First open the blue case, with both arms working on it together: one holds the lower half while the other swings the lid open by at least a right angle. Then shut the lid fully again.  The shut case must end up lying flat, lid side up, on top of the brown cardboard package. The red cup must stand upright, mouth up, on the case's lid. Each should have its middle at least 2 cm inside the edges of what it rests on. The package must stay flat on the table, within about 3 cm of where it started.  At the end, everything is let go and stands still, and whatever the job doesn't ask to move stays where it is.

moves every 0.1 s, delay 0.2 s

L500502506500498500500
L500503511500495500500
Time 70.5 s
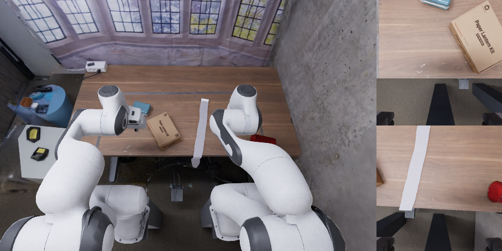C561 R554713363501600501600499506078e559628247 L431716360499600498600501499078e433627247

L499508527501490499500
L499512539501485499500
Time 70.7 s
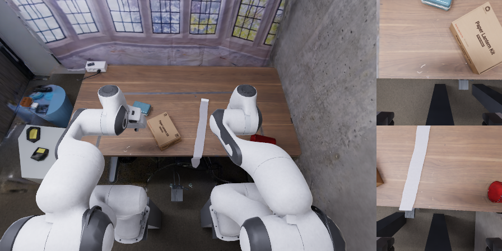C561 R554713363501600501600499506078e559628247 L431716361499600498600501503078e433626249

L499517550501481499500
L500518554501480499500
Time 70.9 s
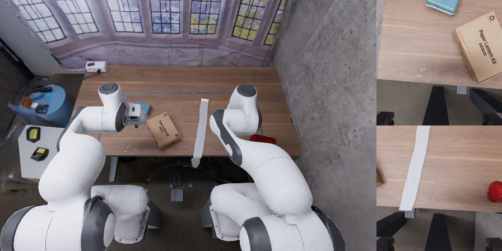C561 R554713363501600501600499506078e559628247 L430718367500600499599500511078e433624255

L500518555501479498500
L499519554501479498500
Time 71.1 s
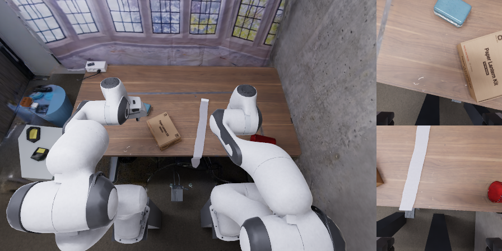C561 R554713363501600501600499506078e559628247 L430722377501600500597499526078e434621268

L499521554501479499500
L500522553501479499500
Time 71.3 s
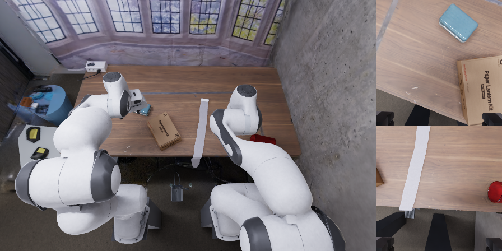C561 R554713363501600501600499506078e559628247 L429726391502600501589497545078e433621284

L499525552501479499500
L498526552502479499500
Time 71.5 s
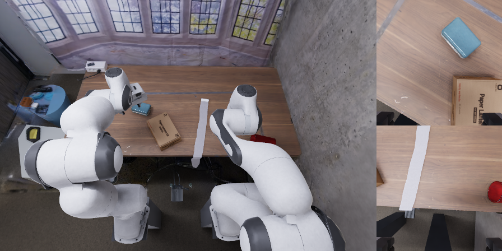C561 R554713363501600501600499506078e559628247 L428730399503600502583496555078e432622294

L498530549502479499500
L499532547501479499500
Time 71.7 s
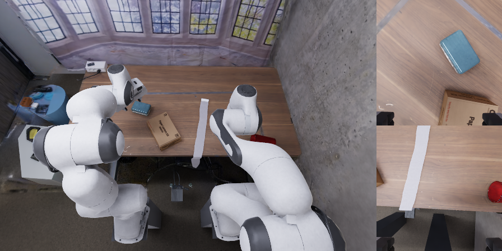C561 R554713363501600501600499506078e559628247 L428735410503600504573495568078e431625305

L499537543501479499500
L499541541501479499500
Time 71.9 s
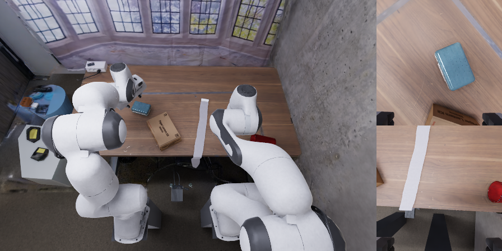C561 R554713363501600501600499506078e559628247 L427742420504600506561493579078e430630316

L499542529502481499500
L500540520502483499500
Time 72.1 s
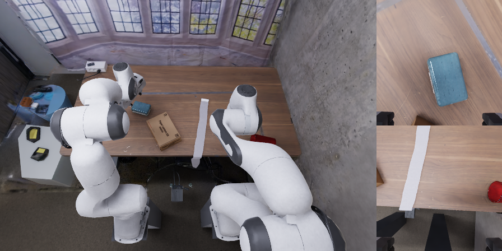C561 R554713363501600501600499506078e559628247 L426752430503600508544492589078e429637327

L501527509501489499500
L501517504500494500500
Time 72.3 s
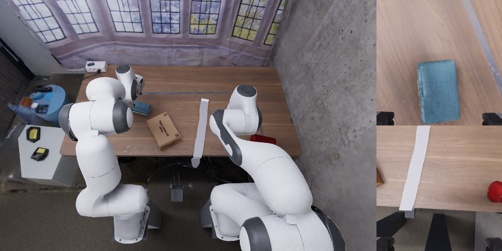C561 R554713363501600501600499506078e559628247 L426761435503599510532490594078e430643334

L499505502500497500500
hold
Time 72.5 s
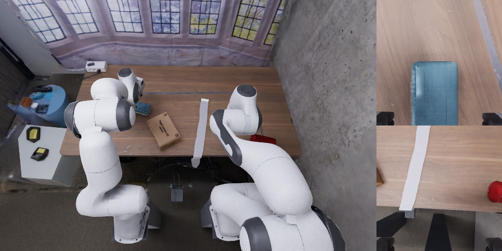C561 R554713363501600501600499506078e559628247 L426764435503599510528490595078e430645336

hold
hold
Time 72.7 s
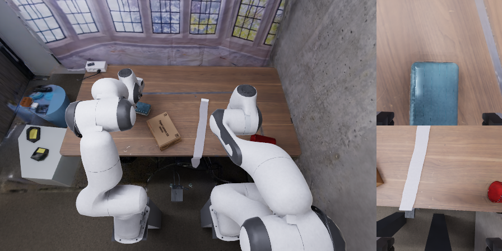C561 R554713363501600501600499506078e559628247 L426765436503599510527490596078e430645337

L500503499
L501506498501500499500
L502512497503501499500
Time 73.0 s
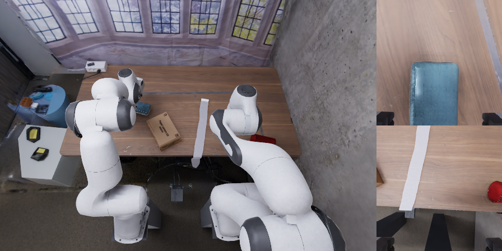C561 R554713363501600501600499506078e559628247 L426765436503599510527490596078e430645337

L502517496505501498500
L501520496505501498500
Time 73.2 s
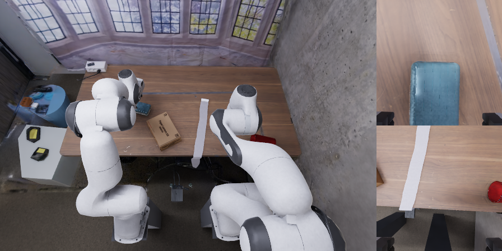C561 R554713363501600501600499506078e559628247 L426766435503599511527489596078e430646337

L500519498504501498500
L501513500
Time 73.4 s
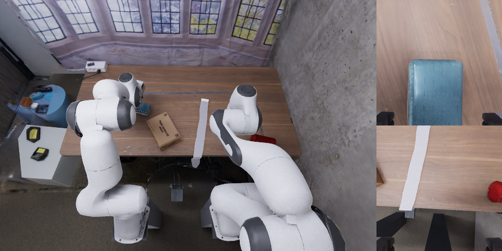C561 R554713363501600501600499506078e559628247 L427770434504599514528485595078e430647338

L502509501
L501508501
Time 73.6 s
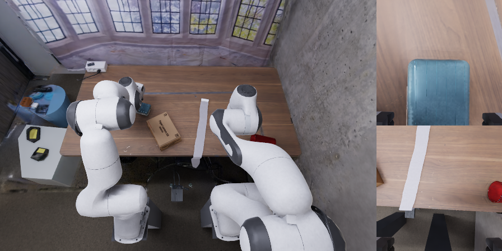C561 R554713363501600501600499506078e559628247 L427774434505598517528483594078e429648340

L500511501
L501510502
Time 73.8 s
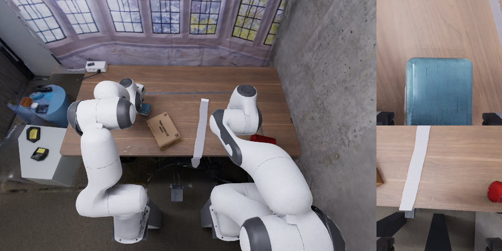C561 R554713363501600501600499506078e559628247 L427776434505598517528482594078e429649340

L501506504
L502502506498500501500
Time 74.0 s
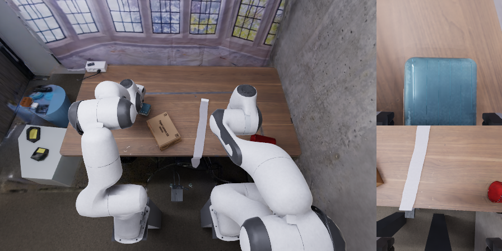C561 R554713363501600501600499506078e559628247 L427779434505598517528482594078e429651342

L502502505496500501500
L502503505495500502500
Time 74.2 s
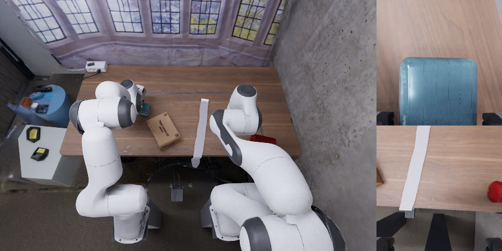C561 R554713363501600501600499506078e559628247 L427779435505598517528483594078e429652342

L501503504494500502500
L500504503493500503500
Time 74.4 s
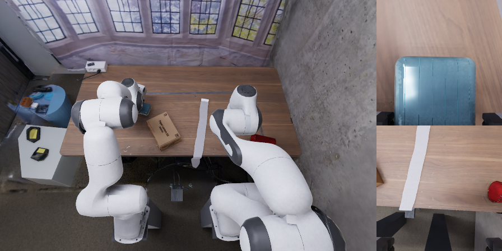C561 R554713363501600501600499506078e559628247 L428779436504599514528486595078e430653343

L501503504493500503500
L501504504494500503500
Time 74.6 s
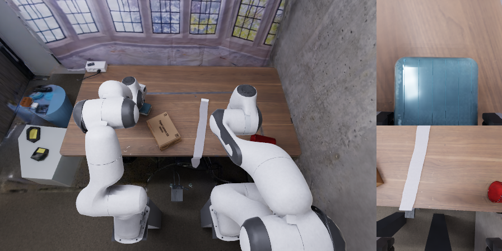C561 R554713363501600501600499506078e559628247 L428780436503600509528491595078e431654344

L500504503494500502500
L500503502496500501500
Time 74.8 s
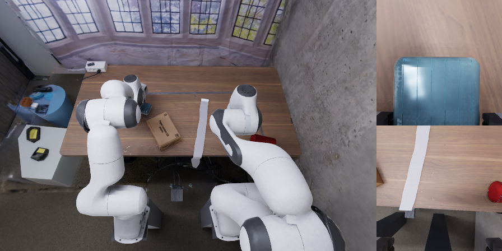C561 R554713363501600501600499506078e559628247 L428781437501600504529496596078e432655345

hold
hold
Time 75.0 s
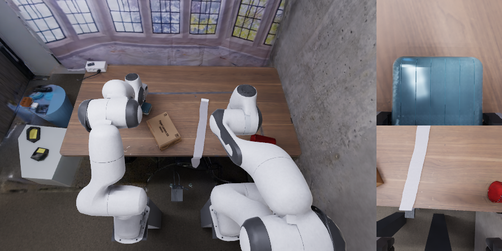C561 R554713363501600501600499506078e559628247 L428781437500600500529500596078e433657346

hold
hold
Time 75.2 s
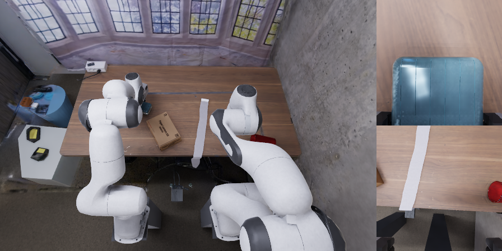C561 R554713363501600501600499506078e559628247 L428782438500600500529500596078e433657346

L499500500500500500494
L500500500500500500494
L500500500500500500489
L500500500500500500494
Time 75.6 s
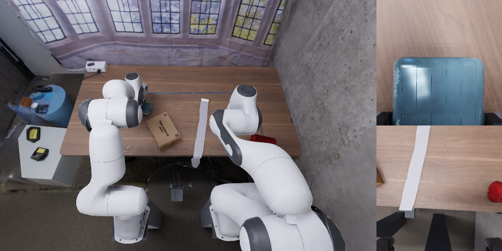C561 R554713363501600501600499506078e559628247 L428782438500600500529500596077e433657346

L500500500500500500494
R497500502499502502500 L499498499502500497494
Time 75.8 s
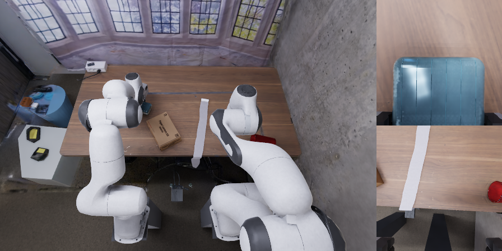C561 R554713363501600501600499506078e559628247 L428782438500600500529500596076e433657346

R493499504499504504500 L498496499504500495504
R484498511497508508500 L495490496509499487500
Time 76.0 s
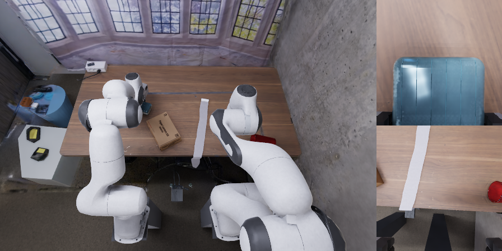C561 R554713363500600501600500505078e559628247 L428782438501600500529500596076e432657346

R477498516495512511500 L494485495513498482500
R471498520494515515500 L493470493513498479500
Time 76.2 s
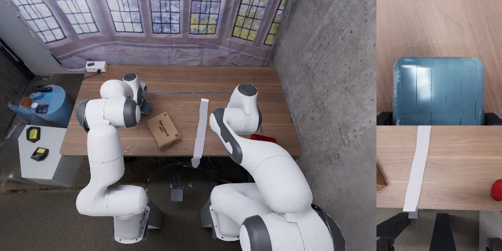C561 R552713364496600500600504501078e559627249 L428781438505600504528494596076e429656345

R469498522494517516500 L495461493511498479500
R467499521494518517500 L508446491506498481500
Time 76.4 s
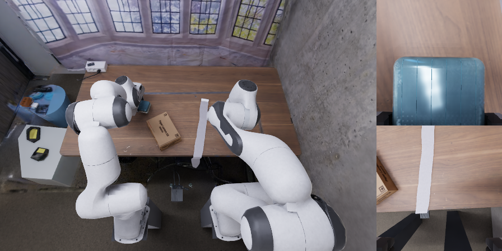C561 R546713367487599497599513490078e559625254 L426777437518597514525481595076e422652342

R466500521494518517500 L516441485501499485500
R467501521494518517500 L528444477498500487500
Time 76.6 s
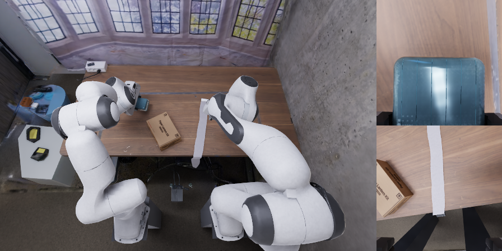C561 R539712371475597495594524476078e560623260 L425767436531592522519471594076e416647336

R467502521494517517500 L533449473499499486500
R466504521494517517500 L536462465501498486500
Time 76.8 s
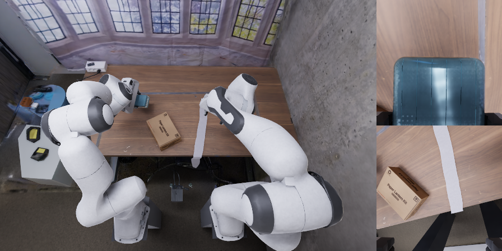C561 R532712375462592494586533462078e560622266 L430755432541589522516470594076e415640328

R466505521494518517500 L538467462503498488500
R467507520495518516500 L543473460509496491500
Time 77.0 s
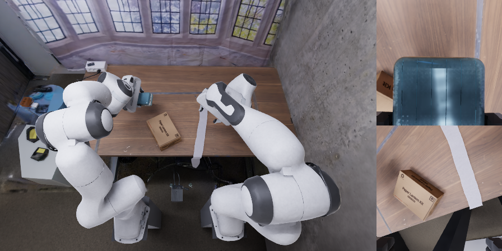C561 R525713379450587495576541449078e560621271 L437745427549584522511469594076e418634321

R467507519495518516500 L544477460513494494500
R466510518494518517500 L544483458515492495500
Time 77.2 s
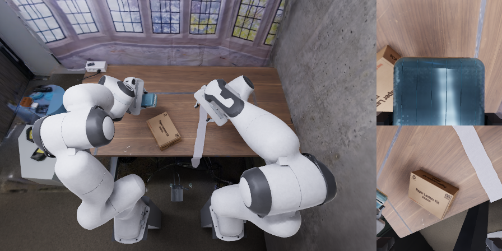C561 R518714383439580499563547438078e559621277 L446739419555579526507465593076e423629313

R466511518494518517500 L545485458514493495500
R469514517497514512500 L541488463513493496500
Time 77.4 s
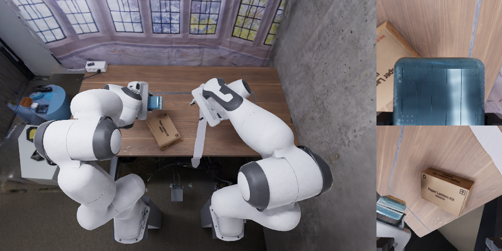C561 R511715386431572504547550427078e559621281 L455735411557574536501456590076e431625304

R470514514499509508500 L536492467512494496500
R478511510499504504500 L523495479508496497500
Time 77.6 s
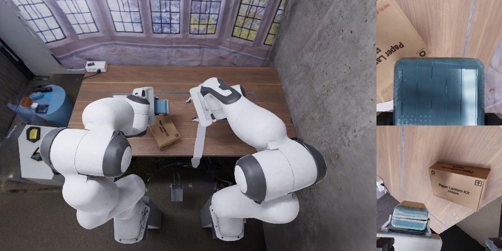C561 R503719390423563511530551419078e556621287 L467731401557567547494446584076e441622292

R486508508 L513498488505497498500
R496503504 L504499497
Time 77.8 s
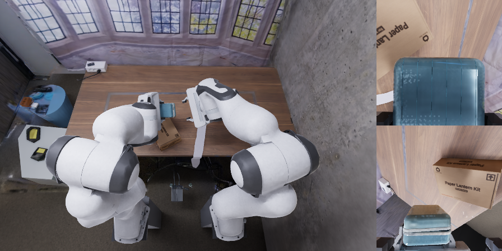C561 R498721392421560513526551418078e555621291 L472731397557564552491441581076e444622287

R498500501 L502499499
hold
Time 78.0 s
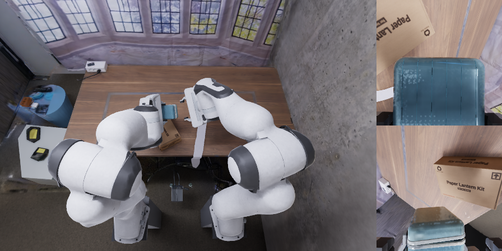C561 R496722393421560513525551418078e554622293 L474730395556562555489440579076e446622285

hold
hold
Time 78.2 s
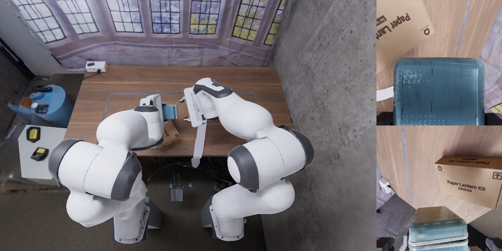C561 R496722393421560513525551418078e554622293 L475730395556562555489439579076e446622285

R496503501
R492506503
R489508505
R489508506
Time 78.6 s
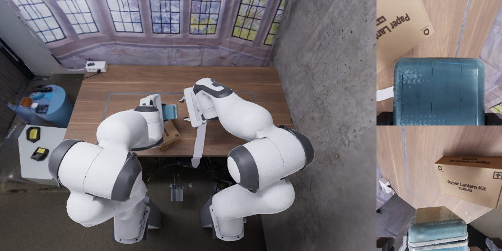C561 R494723393421560514525551418078e553622294 L475730395556562555489439579076e446622285

R491506505
R492506503
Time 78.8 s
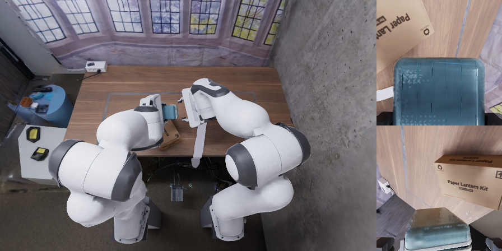C561 R493724394421560513525551418078e552622296 L475730395556562555489439579076e446622285

R495505501
R497505499
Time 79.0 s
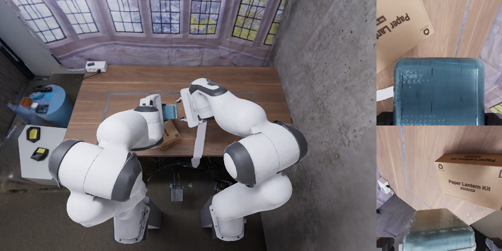C561 R491725394421560513525551418078e551622297 L475730395556561555489439579076e446622285

R498505498501501500500
R498506497501501501500
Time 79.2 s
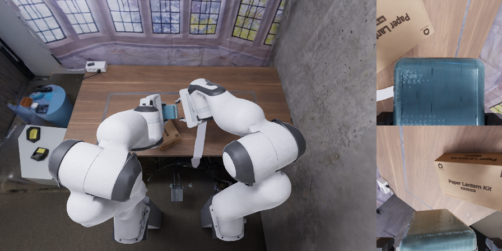C561 R490726394421560513525551418078e551623298 L475730395556561555489439579076e446622285

R497505498503503503500
R497505500504504504500
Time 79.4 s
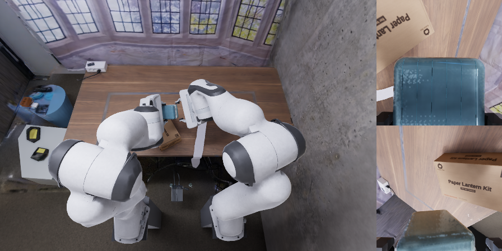C561 R490727394421560515524552418078e551623298 L475730395556562555489439579076e446622285

R495505501505505504500
R494506501504504503500
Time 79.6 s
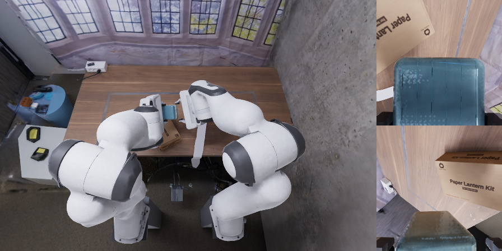C561 R489727394420557518520554419078e551623298 L475730394556562555489439579076e446622285

R493506502503503503500
R493506502503503503500
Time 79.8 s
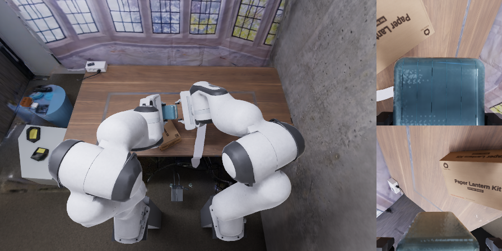C561 R489728394419554523516558420078e550623298 L474730395556562555489439579076e446622284

R493505503502502502500
R493504503
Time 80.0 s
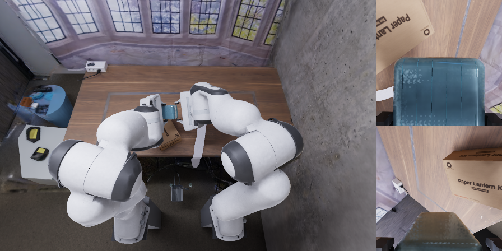C561 R487728394418551526512560421078e550623299 L474730395556561555489439579076e446622285

R495503502
R498502501
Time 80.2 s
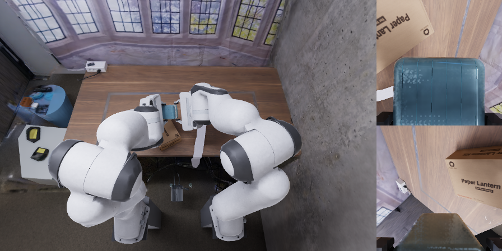C561 R486729395418550528510561422078e549623300 L475730395556561555489439579076e446622285

hold
hold
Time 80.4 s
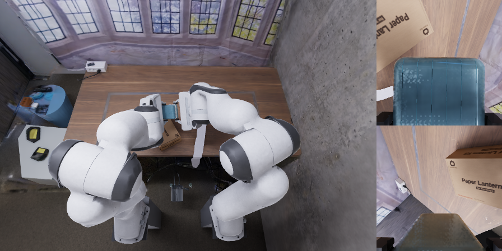C561 R486729395418550528511561422078e549623301 L475730395556561555489439578076e446622284

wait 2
R499501500500500500494
R499501500500500500494
R500501500500500500489
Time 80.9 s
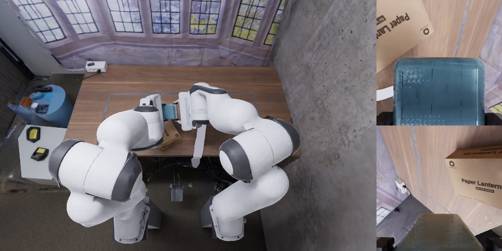C561 R486729395418550528511561421077e549624301 L475730395556561555489439579076e446622284

R500501500500500500494
R500501500500500500494
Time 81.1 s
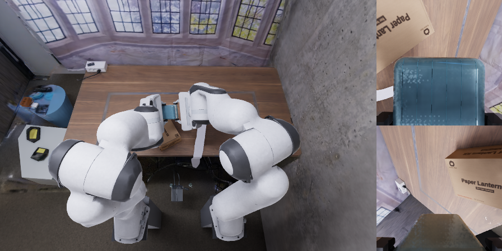C561 R486729395418550528511561421077e549624301 L475730395556561555489439579076e446622284

R500501500500500500494 L499499500498502501500
R500500500500500500504 L499498500495503502500
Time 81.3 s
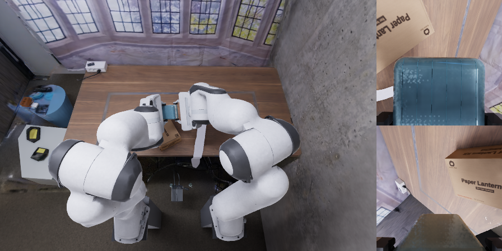C561 R485729395418550528511561421076e549624301 L475730395556561555489439579076e446622284

L498496499489507504500
L496493499484510506500
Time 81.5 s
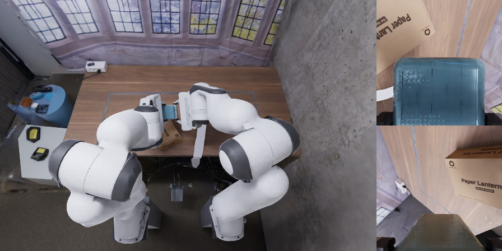C561 R485730395418550528511561421076e549624301 L474730395556563553491441580076e446622284

L495491498478514508500
L494491499476515509500
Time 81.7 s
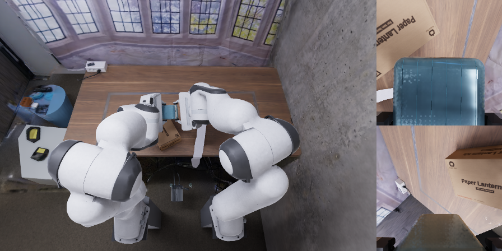C561 R486730395418550528511561421077e549624301 L474729394557571541499451587076e446622284

L494490500474516510500
L495491502474517510500
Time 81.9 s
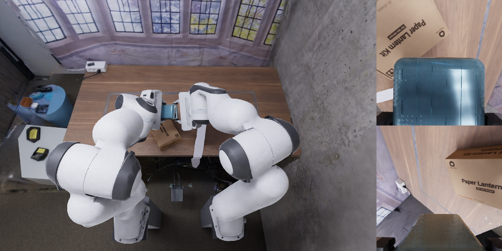C561 R485730395418550528511561422077e549624301 L473728394557578528507462592076e445622285

L496491504474517510500
L497491505475516509500
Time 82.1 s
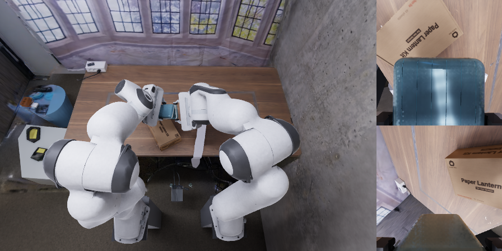C561 R485730395418550528511561422077e549624301 L471725394552585500523485596076e441622291

L497492505476516509500
L498492506476516509500
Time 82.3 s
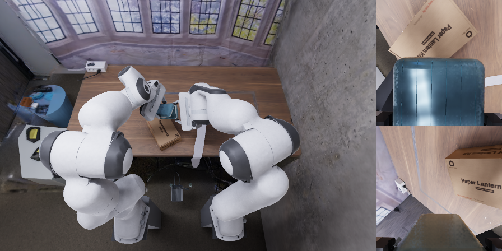C561 R485730395418550528511561421077e549624301 L471724394548587484531500595076e437623297

L498492507476516509500
L499492508475516509500
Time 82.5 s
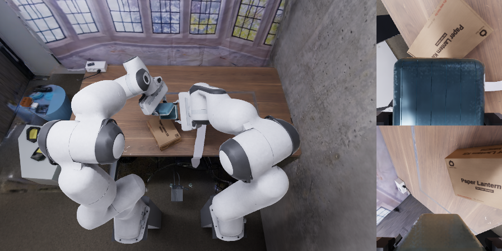C561 R485730395418550528511561421077e549624301 L470722395540585464541518589076e430626307

L500493508475516509500
L500493509475516510500
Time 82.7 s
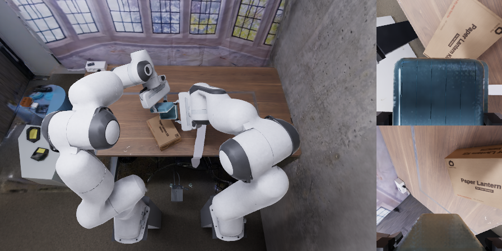C561 R485730395418550527511561421077e549624301 L469721397530579446549536579076e424632319

L501495509478514509500
L501495508480513508500
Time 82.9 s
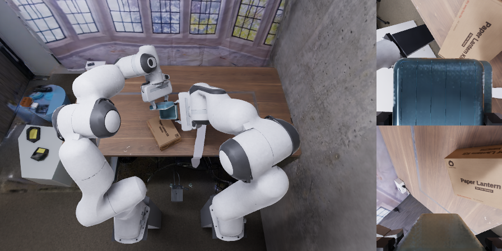C561 R485730395418550527511561421077e549624301 L469719398519569430554553566076e423641331

R500499502 L501497506487508505500
L501498504491505503500
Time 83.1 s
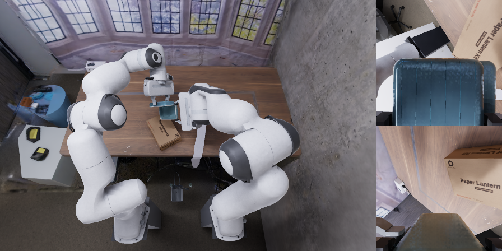C561 R485730395418550527511561421077e549624301 L469718400507557418557565551076e425651341

L500499501497502501500
hold
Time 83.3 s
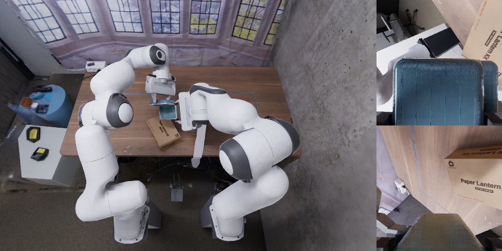C561 R486730395418550527511561421077e549624301 L469718401501550413557571542076e427658347

L501501498
L501501498
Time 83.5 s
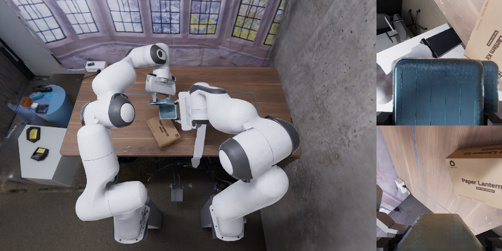C561 R485729396418550528511561421077e549624301 L469718401500549413557572540076e428660348

L501501498
hold
hold
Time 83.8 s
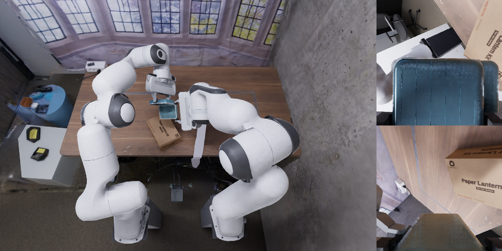C561 R485730395418550528511561421077e549624301 L469718401500549413557572540076e428660348

hold
L500500498502499499500
L500501497505497498500
L500502494512492495500
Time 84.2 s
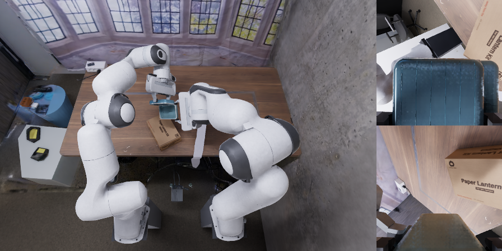C561 R486730395418550528511561421077e549624301 L469718401500549413557571540076e428659347

L499503492516489493500
L500505490521486492500
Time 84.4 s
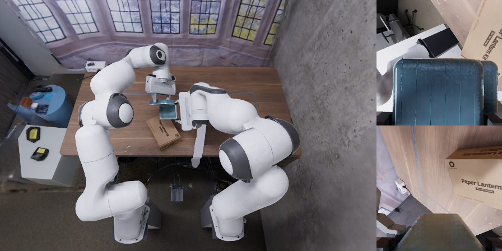C561 R486730396418550528511561421077e549624301 L469718401503554416557568546076e427655345

R499501498 L500507489523485491500
L502508490525484490500
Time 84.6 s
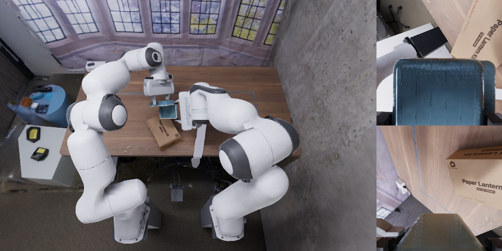C561 R485729396418550528511561421077e549624301 L469718400513564424556558559076e424646336

L502508490525484490500
L504508492525485491500
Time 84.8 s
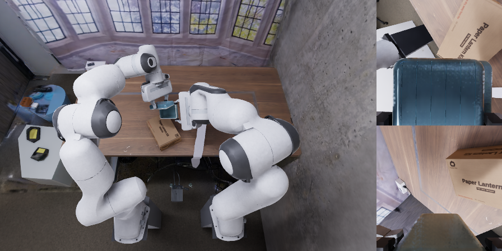C561 R485729396418550528511561421077e549624301 L469720398525575439552543574076e424636325

L505509493525485491500
L505509495525485490500
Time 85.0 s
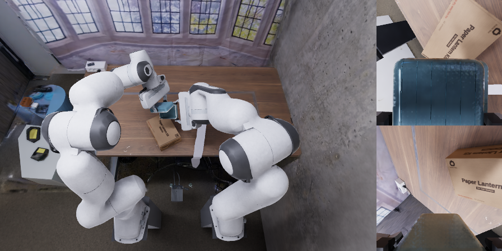C561 R485730395418550528511561421077e549624301 L469721396536583457545526586076e428628312

L506508496525485490500
L506508497525485490500
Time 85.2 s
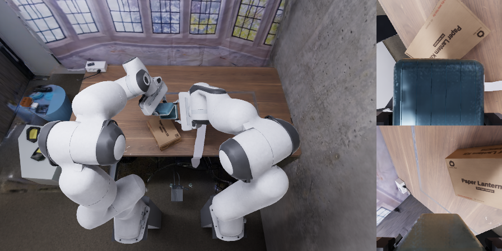C561 R485730395418550528511561421077e549624301 L470723395545586477536507593076e434624301

L507508498525485491500
L508508500525485491500
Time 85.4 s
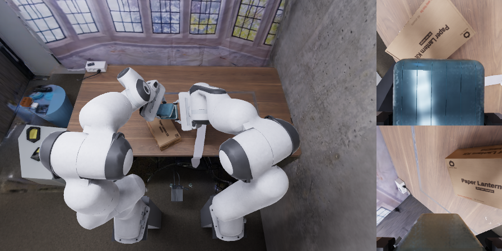C561 R485730395418550528511561421077e549624301 L471725394552586498525488596076e440622292

L508508501525485490500
L508506502523487491500
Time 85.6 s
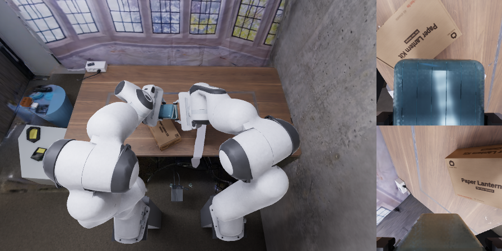C561 R485730395418550528511561421077e549624301 L472728394556579524510465593076e444622286

L507505503521488492500
L506504503516491494500
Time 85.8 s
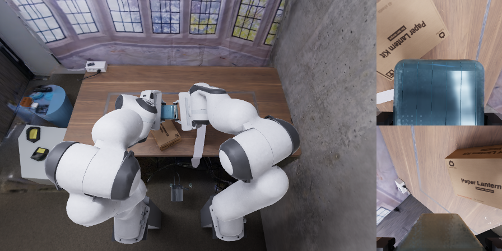C561 R485730395418550528511561421077e549624301 L473729394557573537501454589076e445622284

L505503503510494496500
L503500502504498498500
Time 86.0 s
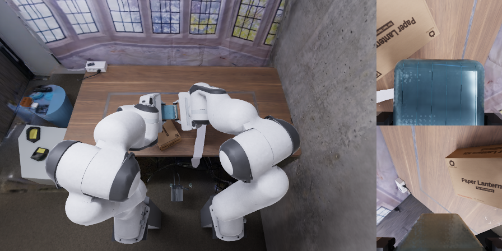C561 R485729395418550528511561421077e549624301 L474730394556563554490441580076e445622285

L502499502
L502498502
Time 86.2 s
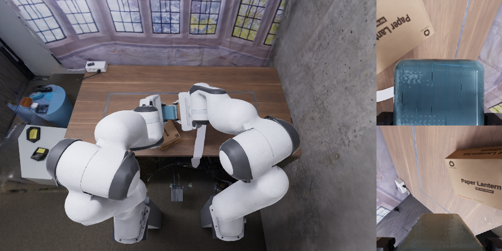C561 R486730395418550528511561422077e549624301 L474731394556561556488439578076e445622285

L502498502
L502498502
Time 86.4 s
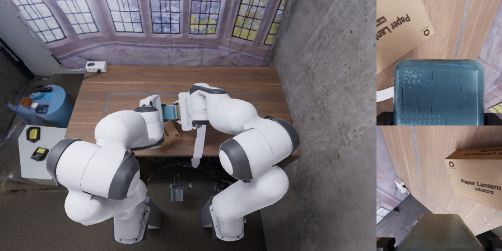C561 R486730395418550528511561422077e549624301 L474731395556561557488438578077e445622285

L502498502
L502499501
L502499501
R499499500499501500514 L502499501
L502499501
L502499501
hold
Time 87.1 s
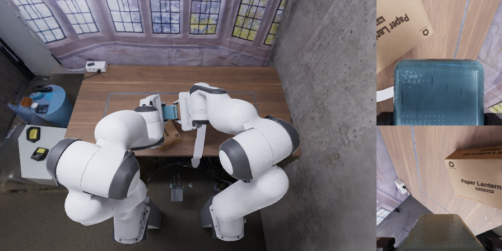C561 R486729396418550528509560420077e549624301 L474730395556560557488438577076e445622285

R501501499
R506499498
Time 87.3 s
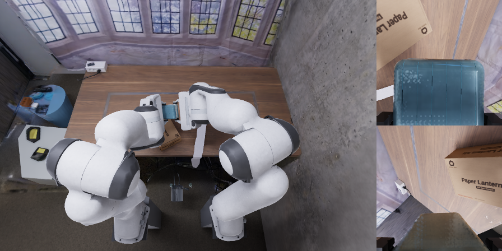C561 R485729395418550528510560420078e548624301 L475730395557560557488438577076e445622285

R510496497
R520488492
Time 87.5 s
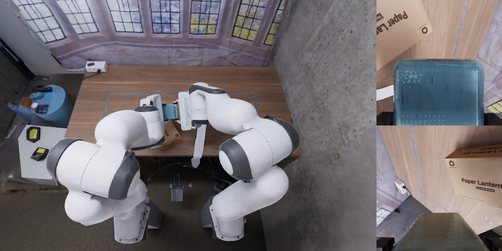C561 R485729395418551528510560421078e549624301 L475730395556560557488438577076e445622285

R526483488
R539481485495498498500
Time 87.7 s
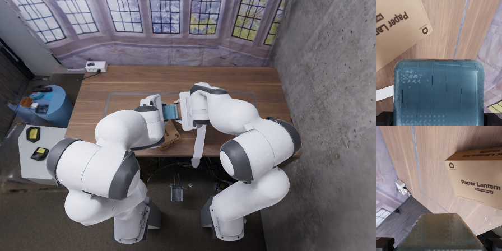C561 R488728395419551528510561421078e550623299 L475730395556560557488438577076e445622285

R547484484489497495500
R556490484481496491500 L498502500499502502500
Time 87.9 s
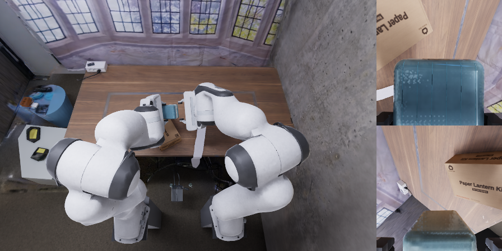C561 R494725393419551528511560420078e553622293 L475730395556560557488438577076e445622285

R559494483477497488500 L497504499498503504500
R562501484476497486500 L494508499494507508500
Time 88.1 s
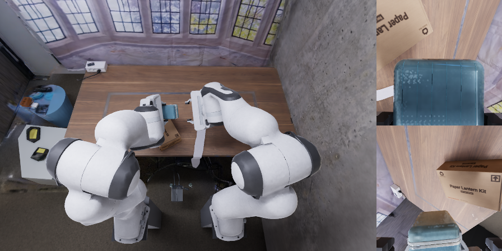C561 R508722389422560519516547413078e557621287 L475731395556561556490438578076e445622286

R563502486478498486500 L493511499492510512500
R565507487481500486500 L491516499490514514500
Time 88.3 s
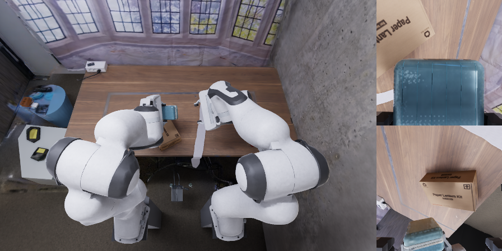C561 R517722387427568509520534408078e559621284 L474732394556564553494439579076e444622287

R565509488483501485500 L490519498490516515500
R565512488485501485500 L489521498491517516500
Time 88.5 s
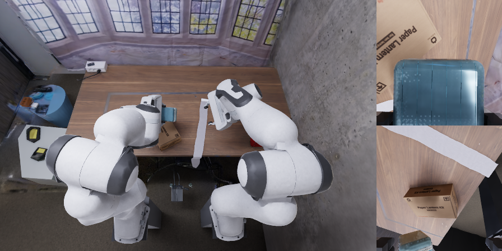C561 R535723384437577496523514404078e560621284 L472735394553574541511446584076e443622290

R565512489486502485500 L489521499493518516500
R566515490489504484500 L492523498495519515500
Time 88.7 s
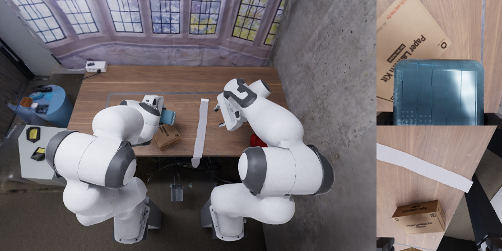C561 R548726382446583488522500403078e561621286 L469740393548583529528454585076e441623294

R565517489492504484500 L492525499496520514500
R564520490495505484500 L493525501499520514500
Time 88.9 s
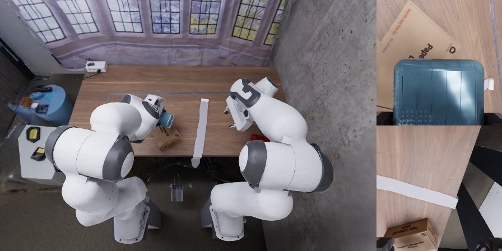C561 R559728381453587484519492402078e562621288 L468744392544587521541460582076e439623297

R564521491497506483500 L494526501501519514500
R563525491501506483500 L496527500505519513500
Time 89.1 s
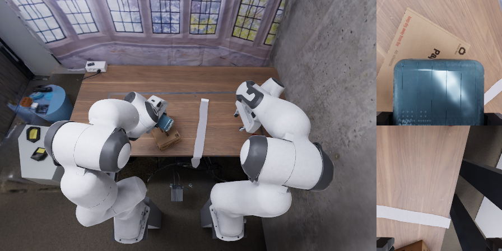C561 R573731379463591481514486402078e563621291 L466749392537592513557467575076e436624302

R561527491503506483500 L497527499507519513500
R560532490506507484500 L499524501503513514500
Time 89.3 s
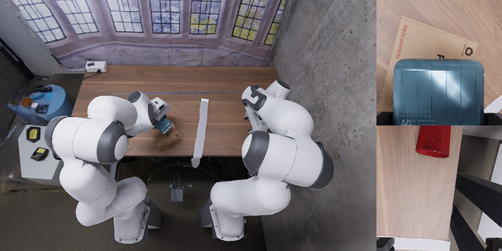C561 R590737378476596483506484401078e564622294 L465756392528596509574473562076e433627309

R559535492509507484500 L502520502498507516500
R547538494509505487500 L505511505495503515500
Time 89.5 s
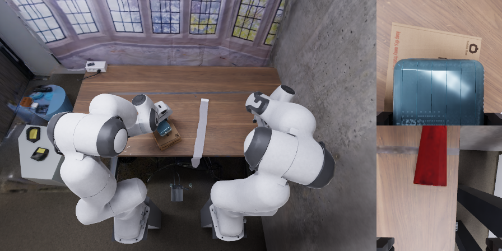C561 R600742377484598487500487401078e566622296 L465760392522597510581477554076e432628312

R535539494507504490500 L504506505494500513500
R518529499504502496500 L502503503495500508500
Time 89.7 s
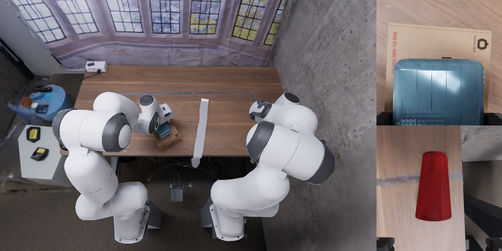C561 R612749375494600495494494400078e568624300 L465764392511599506585487551076e434630316

R508520500 L501503502497500505500
R501506501
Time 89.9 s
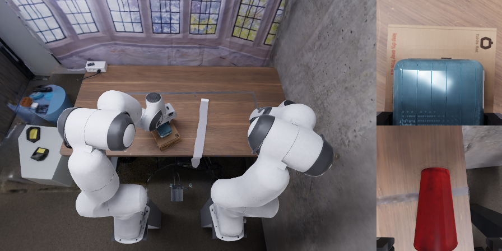C561 R619759375501600500490500400078e570626307 L466765393502600501586498551076e436631318

hold
hold
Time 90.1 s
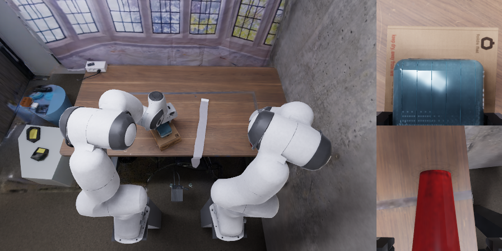C561 R619760375500600500490500400078e571627309 L466765393501600500586500551076e437631318

hold
R502504500 L500501500500500500514
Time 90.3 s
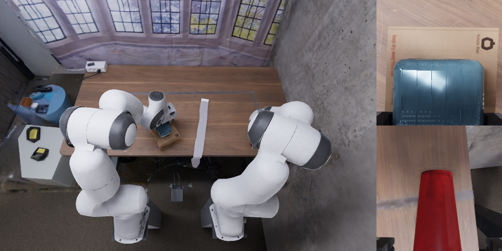C561 R619760375500600500490500400078e571627309 L466765393500600500586500551076e437631318

R503508500 L500500500
R506521502 L500501500498500504500
R507531503 L500503500495500509500
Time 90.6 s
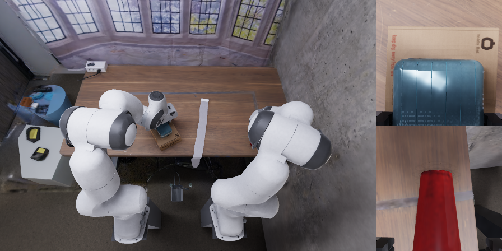C561 R620761375500600500491500400078e572628311 L466765393500600500586500551077e437631318

R506537503 L502503502499500503500
R504537503 L502503503504500494500
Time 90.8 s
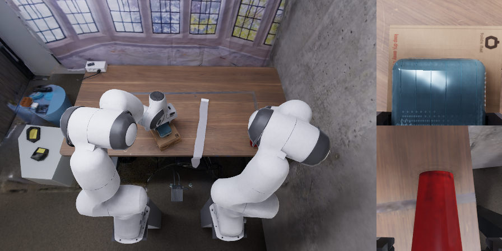C561 R620766375500600500491500400078e573629314 L466766393497600497586504551077e437632319

R502529502 L498503500504500492500
R501524501 L498499498
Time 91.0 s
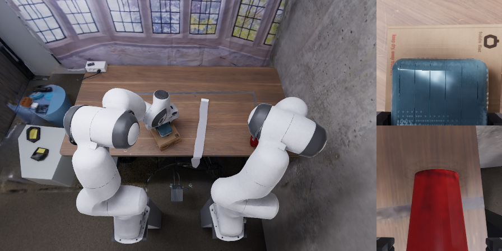C561 R621774375500600499491499400078e575633321 L467767394496600497586505551078e438632320

R501514501 L504493501
R500509501 L503491500
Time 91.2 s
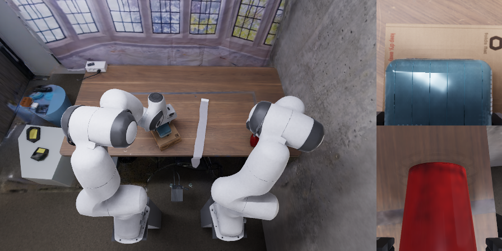C561 R622781375500600500491500400078e578637326 L466768393500600500586500551078e437632320

R501504501 L500486499
L500481499
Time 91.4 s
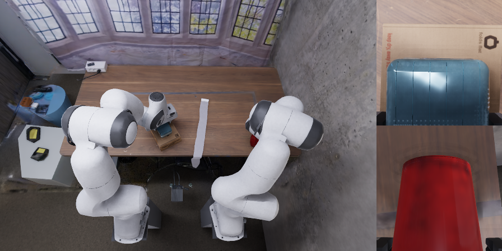C561 R622782376500600500491500400078e579639328 L466767393500600499586500551078e437632320

R501500501500499500495 L501477499
R500500501500499500495 L500477499
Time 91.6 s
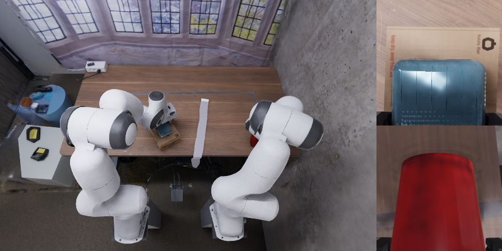C561 R622783376500600500491500400078e579639328 L466765393500600500586500551078e437631318

R500501500500500500493 L501486499
R500501500500500500493 L500495499
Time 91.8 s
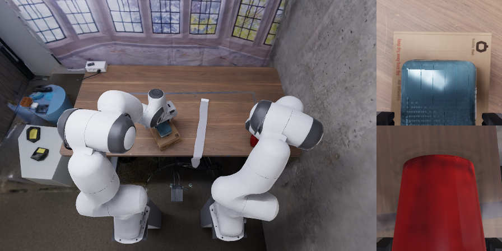C561 R622783376500600500491500400072e579639328 L466760393500600500586500551078e437629315

R500500500500500500493
R500500500500500500495
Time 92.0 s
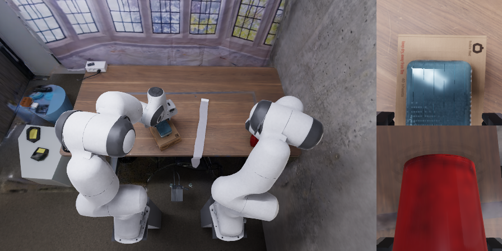C561 R622783376500600500491500400070e579639328 L466758393500600499586500551078e437628313

R500500500500500500495 L501498501
R500500500500500500506 L501497501
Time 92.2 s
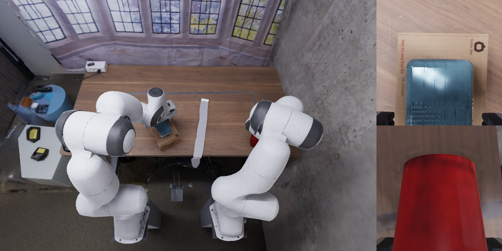C561 R622783376500600500491500400069e579639328 L466759393500600499586500551078e437628313

L500498500
hold
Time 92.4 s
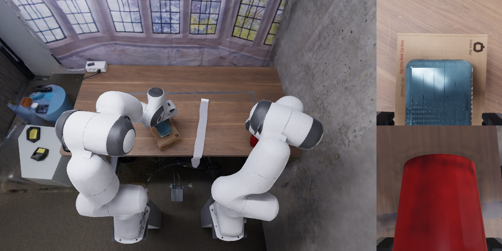C561 R622783376500600500491500400069e579639328 L466758393500600500586500551078e437628313

hold
hold
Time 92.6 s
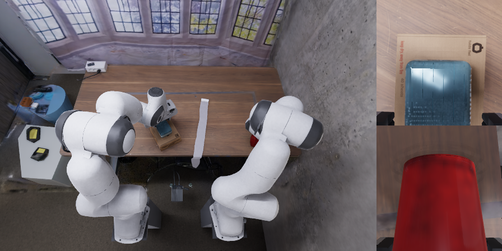C561 R622783376500600500491500400069e579639328 L466758393500600500586500551078e437628313

hold
hold
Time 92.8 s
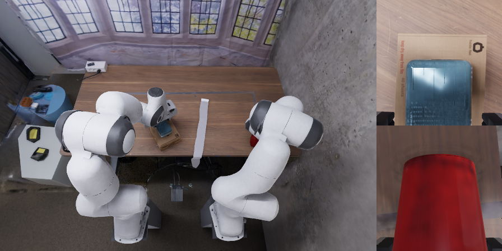C561 R622783376500600500491500400069e579639328 L466758393500600500586500551078e437628313

hold
R500493500 L499493500
R500486500 L499486500
R495468500498500502500 L488471498
R489454500496500505500 L477462496
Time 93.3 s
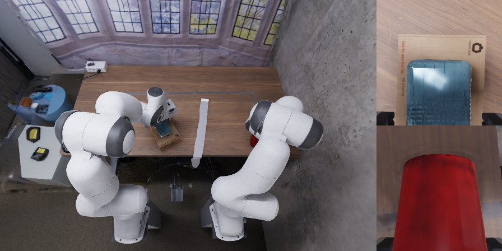C561 R622781376500600500491500400069e578638326 L466755393501600500586500551078e437627310

R472448502493501511500 L458459494
R460452503491502516500 L449462493
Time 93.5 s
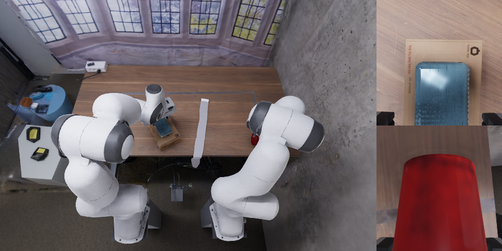C561 R621775376498600498491498400069e576635323 L463750393500600500586500551078e437625305

R448463506491502517500 L442471492
R444469509493502516500 L440475492
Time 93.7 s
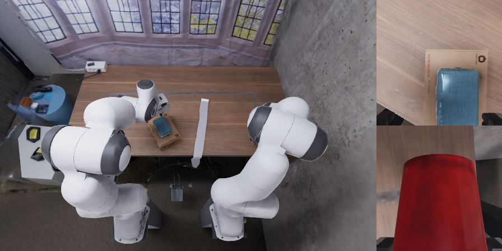C561 R611762376485598491491489401069e571629313 L451739391500600500586500551078e437622294

R439476508494502517500 L439480492
R439478508495503517500 L438481492
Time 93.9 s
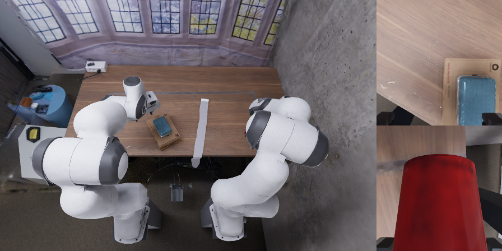C561 R603757378476596487491484402069e569627310 L441735389500600500586500551078e436621289

R440481509497503517500 L445485493
R438482508498503516500 L451488494
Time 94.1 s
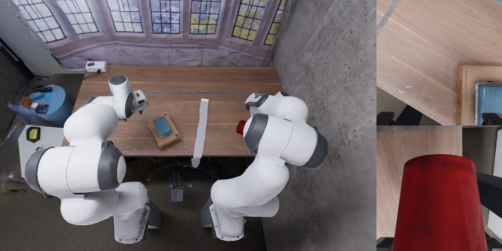C561 R586751379461590482492477403069e567626307 L425729387501600500586499551078e435621283

R437484508500504516500 L468493496
R437485508501504516500 L480495498
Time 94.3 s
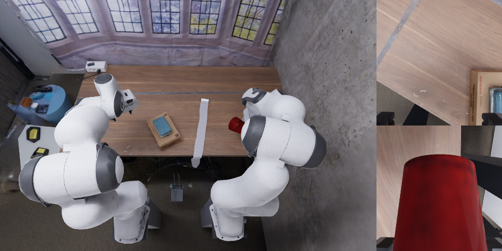C561 R576748380453586481493475404069e566625306 L417727385501600500586499551078e434621281

R437487508502504517500 L493498500
R436488508503504517500 L498499501
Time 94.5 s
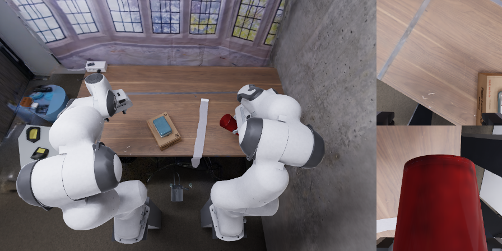C561 R563745382442580482493473404069e564625306 L410726384501600500586499551078e434621281

R437489509505505517500
R437490508506506516500
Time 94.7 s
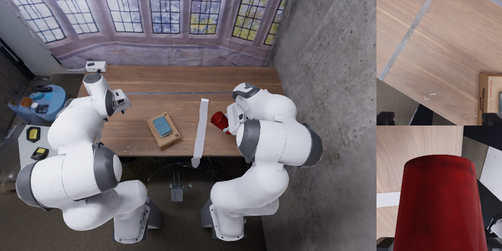C561 R549742383432572485494474404069e562624305 L409726384501600500586499551078e434621280

R437491508507506516500
R437492509508506516500
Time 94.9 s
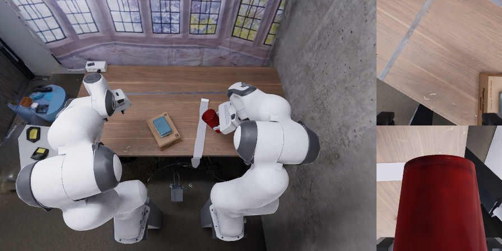C561 R536740385423563489493476403069e560624305 L409726384501600500586499551078e434621280

R437494509509507517500
R438496510509508517500
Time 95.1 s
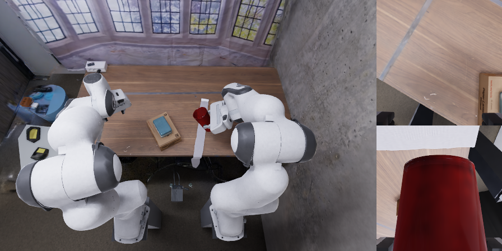C561 R522738386416554496492480402069e558624306 L409726384501600500586500551078e434621280

R439497510510508516500
R439496510511508516500
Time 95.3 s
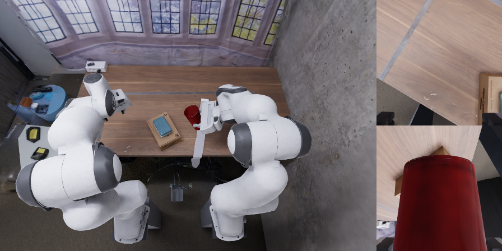C561 R509737388409542503489484402069e556625308 L409726384500600500586500551078e433621281

R439498510512509517500
R440502510513509518500
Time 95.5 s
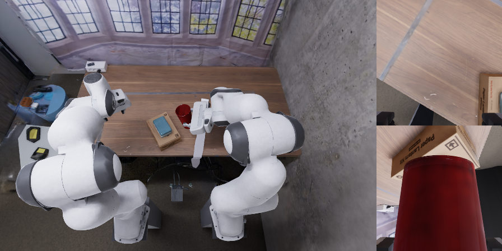C561 R495736389405530511485490402069e553626311 L409726384500600500586500551078e433621281

R446507509508506511500
R451509509503503504500
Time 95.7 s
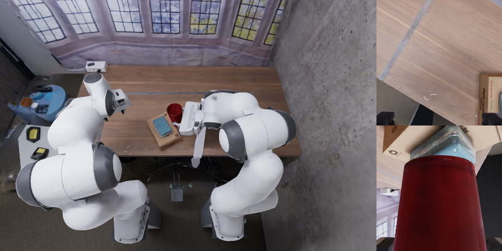C561 R479736391403513521479498402069e549630317 L409726384500600500586500551078e433621281

R469507507
R484508504
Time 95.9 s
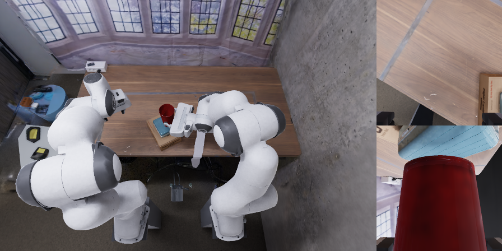C561 R469738392403509523477499403069e546633322 L409726384500600500586500551078e433621281

R499508501
R500502501
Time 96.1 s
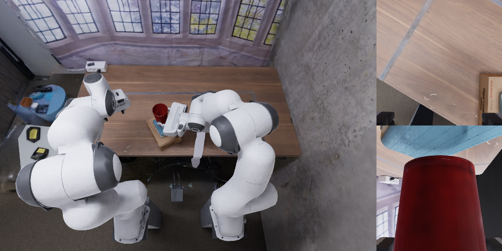C561 R465739393403509523477499403069e544634324 L409726384500600500586500551078e433621281

R499497501
R500498500
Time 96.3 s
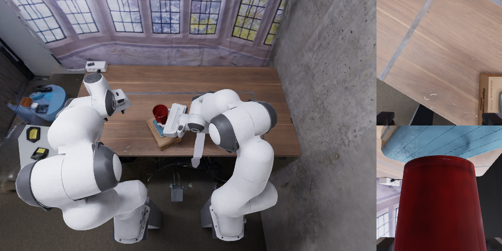C561 R465741393403509524476499403069e544635325 L409726384500600500586500551078e433621281

hold
hold
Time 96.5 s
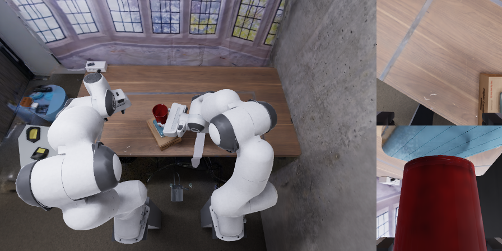C561 R465741393403509524476499403069e544635325 L409726384500600500586500551078e433621281

hold
hold
hold
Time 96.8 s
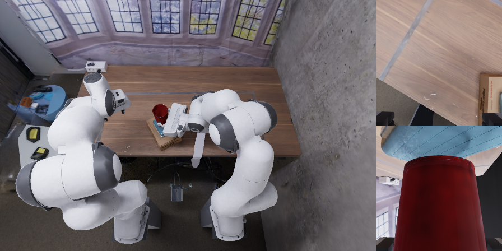C561 R465741393403509524476499403069e544635325 L409726384500600500586500551078e433621281

hold
R500503500
R500507500
R499511500
R499513501
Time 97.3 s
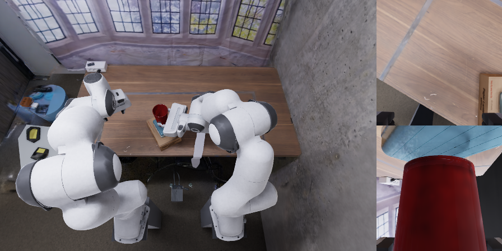C561 R465741393403509524476499403069e544635326 L409726384500600500586500551078e433621281

R499510502
R500508501
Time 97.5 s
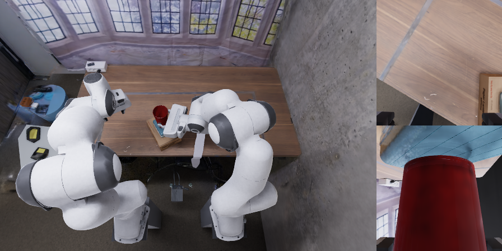C561 R465743393403509524476499403069e544636327 L409726384500600500586500551078e433621281

R499505501
R499504501
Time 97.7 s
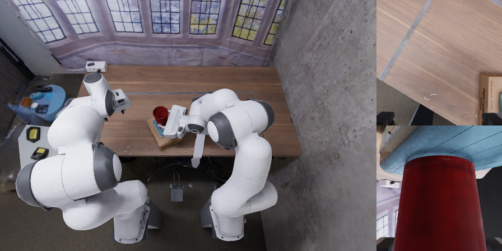C561 R465746393403509524476499403069e543637329 L409726384500600500586500551078e433621281

R500504501
R500504500
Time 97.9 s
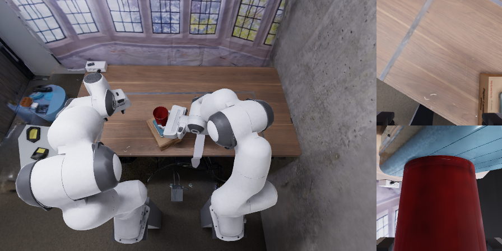C561 R465746393403509524476499403069e543638329 L409726384500600500586500551078e433621281

R500504500
R500504500
R500504500
R500504500
R500503500
R500503500
R500502500500500500514
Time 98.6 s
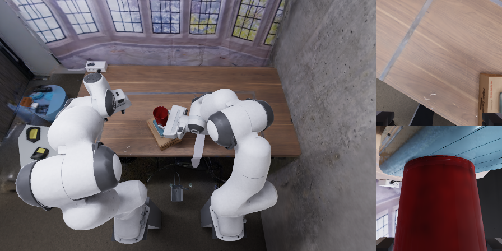C561 R465746393403508524476499403069e543638329 L409726384500600500586500551078e433621281

R500500500500500500509
R503500499500500500507
R507499499
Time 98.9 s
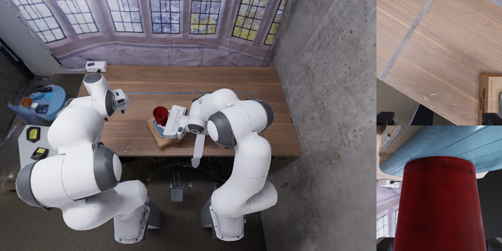C561 R465746393403509524476499403078e543638329 L409726384500600500586500551078e433621281

R516498496
R523497494
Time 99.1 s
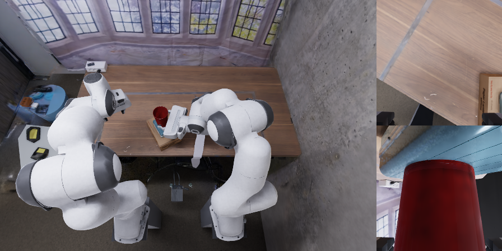C561 R466746393403509524476499403078e544638329 L409726384500600500586500551078e433621281

R532494490
R537491488
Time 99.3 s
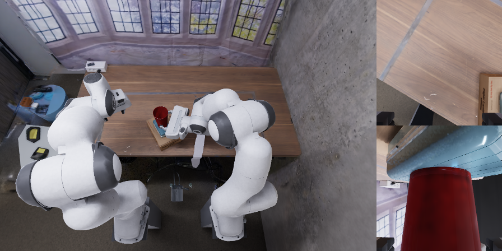C561 R469746392403509524476499403078e545637328 L409726384500600500586500551078e433621281

R538487488
R535484489
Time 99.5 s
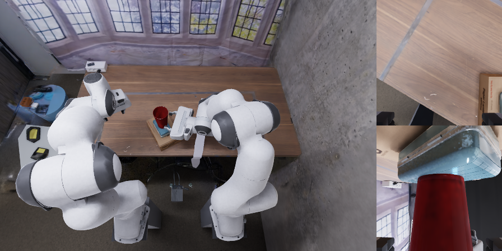C561 R476745391403509524476499403078e547635326 L409726384500600500586500551078e433621281

R522487493
R513490495
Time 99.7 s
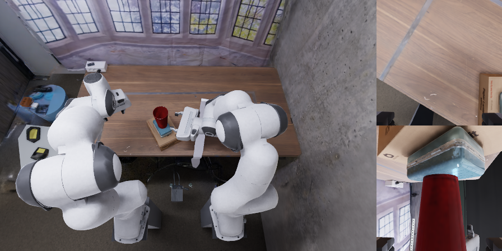C561 R486742388403509524476499403078e551632322 L409726384500600500586500551078e433621281

R503496498
R501498499
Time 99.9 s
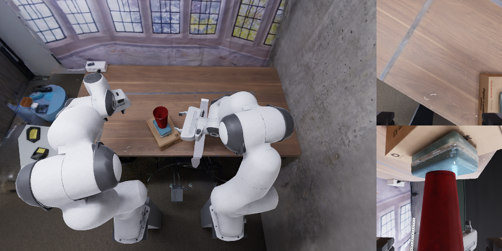C561 R488740388403509524476499403078e552631320 L409726384500600500586500551078e433621281

hold
hold
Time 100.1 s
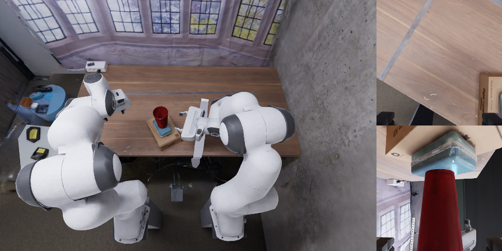C561 R489740387403509524476499403078e552630319 L409726384500600500586500551078e433621281

hold
hold
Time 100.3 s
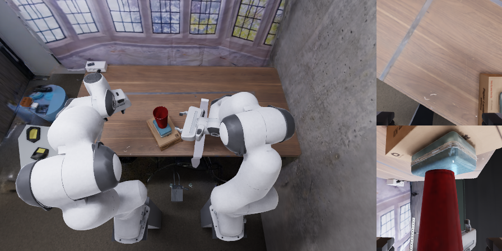C561 R489740387403509524476499403078e552630319 L409726384500600500586500551078e433621281

hold
hold
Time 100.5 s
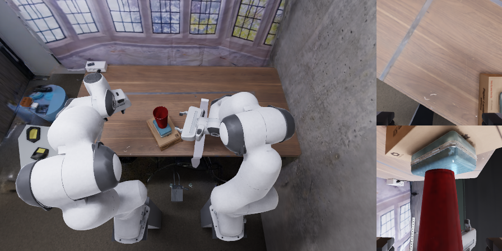C561 R489740387403508524476499403078e552630319 L409726384500600500586500551078e433621281

hold
hold
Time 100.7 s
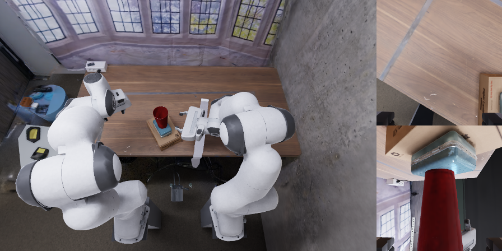C561 R489740387403508524476499403078e552630319 L409726384500600500586500551078e433621281

hold
hold
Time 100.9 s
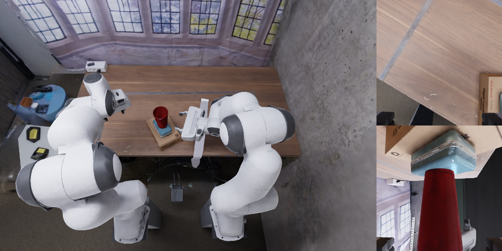C561 R489739387403508524476499403078e552630319 L409726384500600500586500551078e433621281

hold
hold
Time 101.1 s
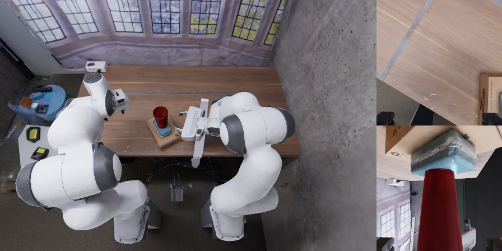C561 R489739387403508523476499403078e552630319 L409726384500600500586500551078e433621281

done
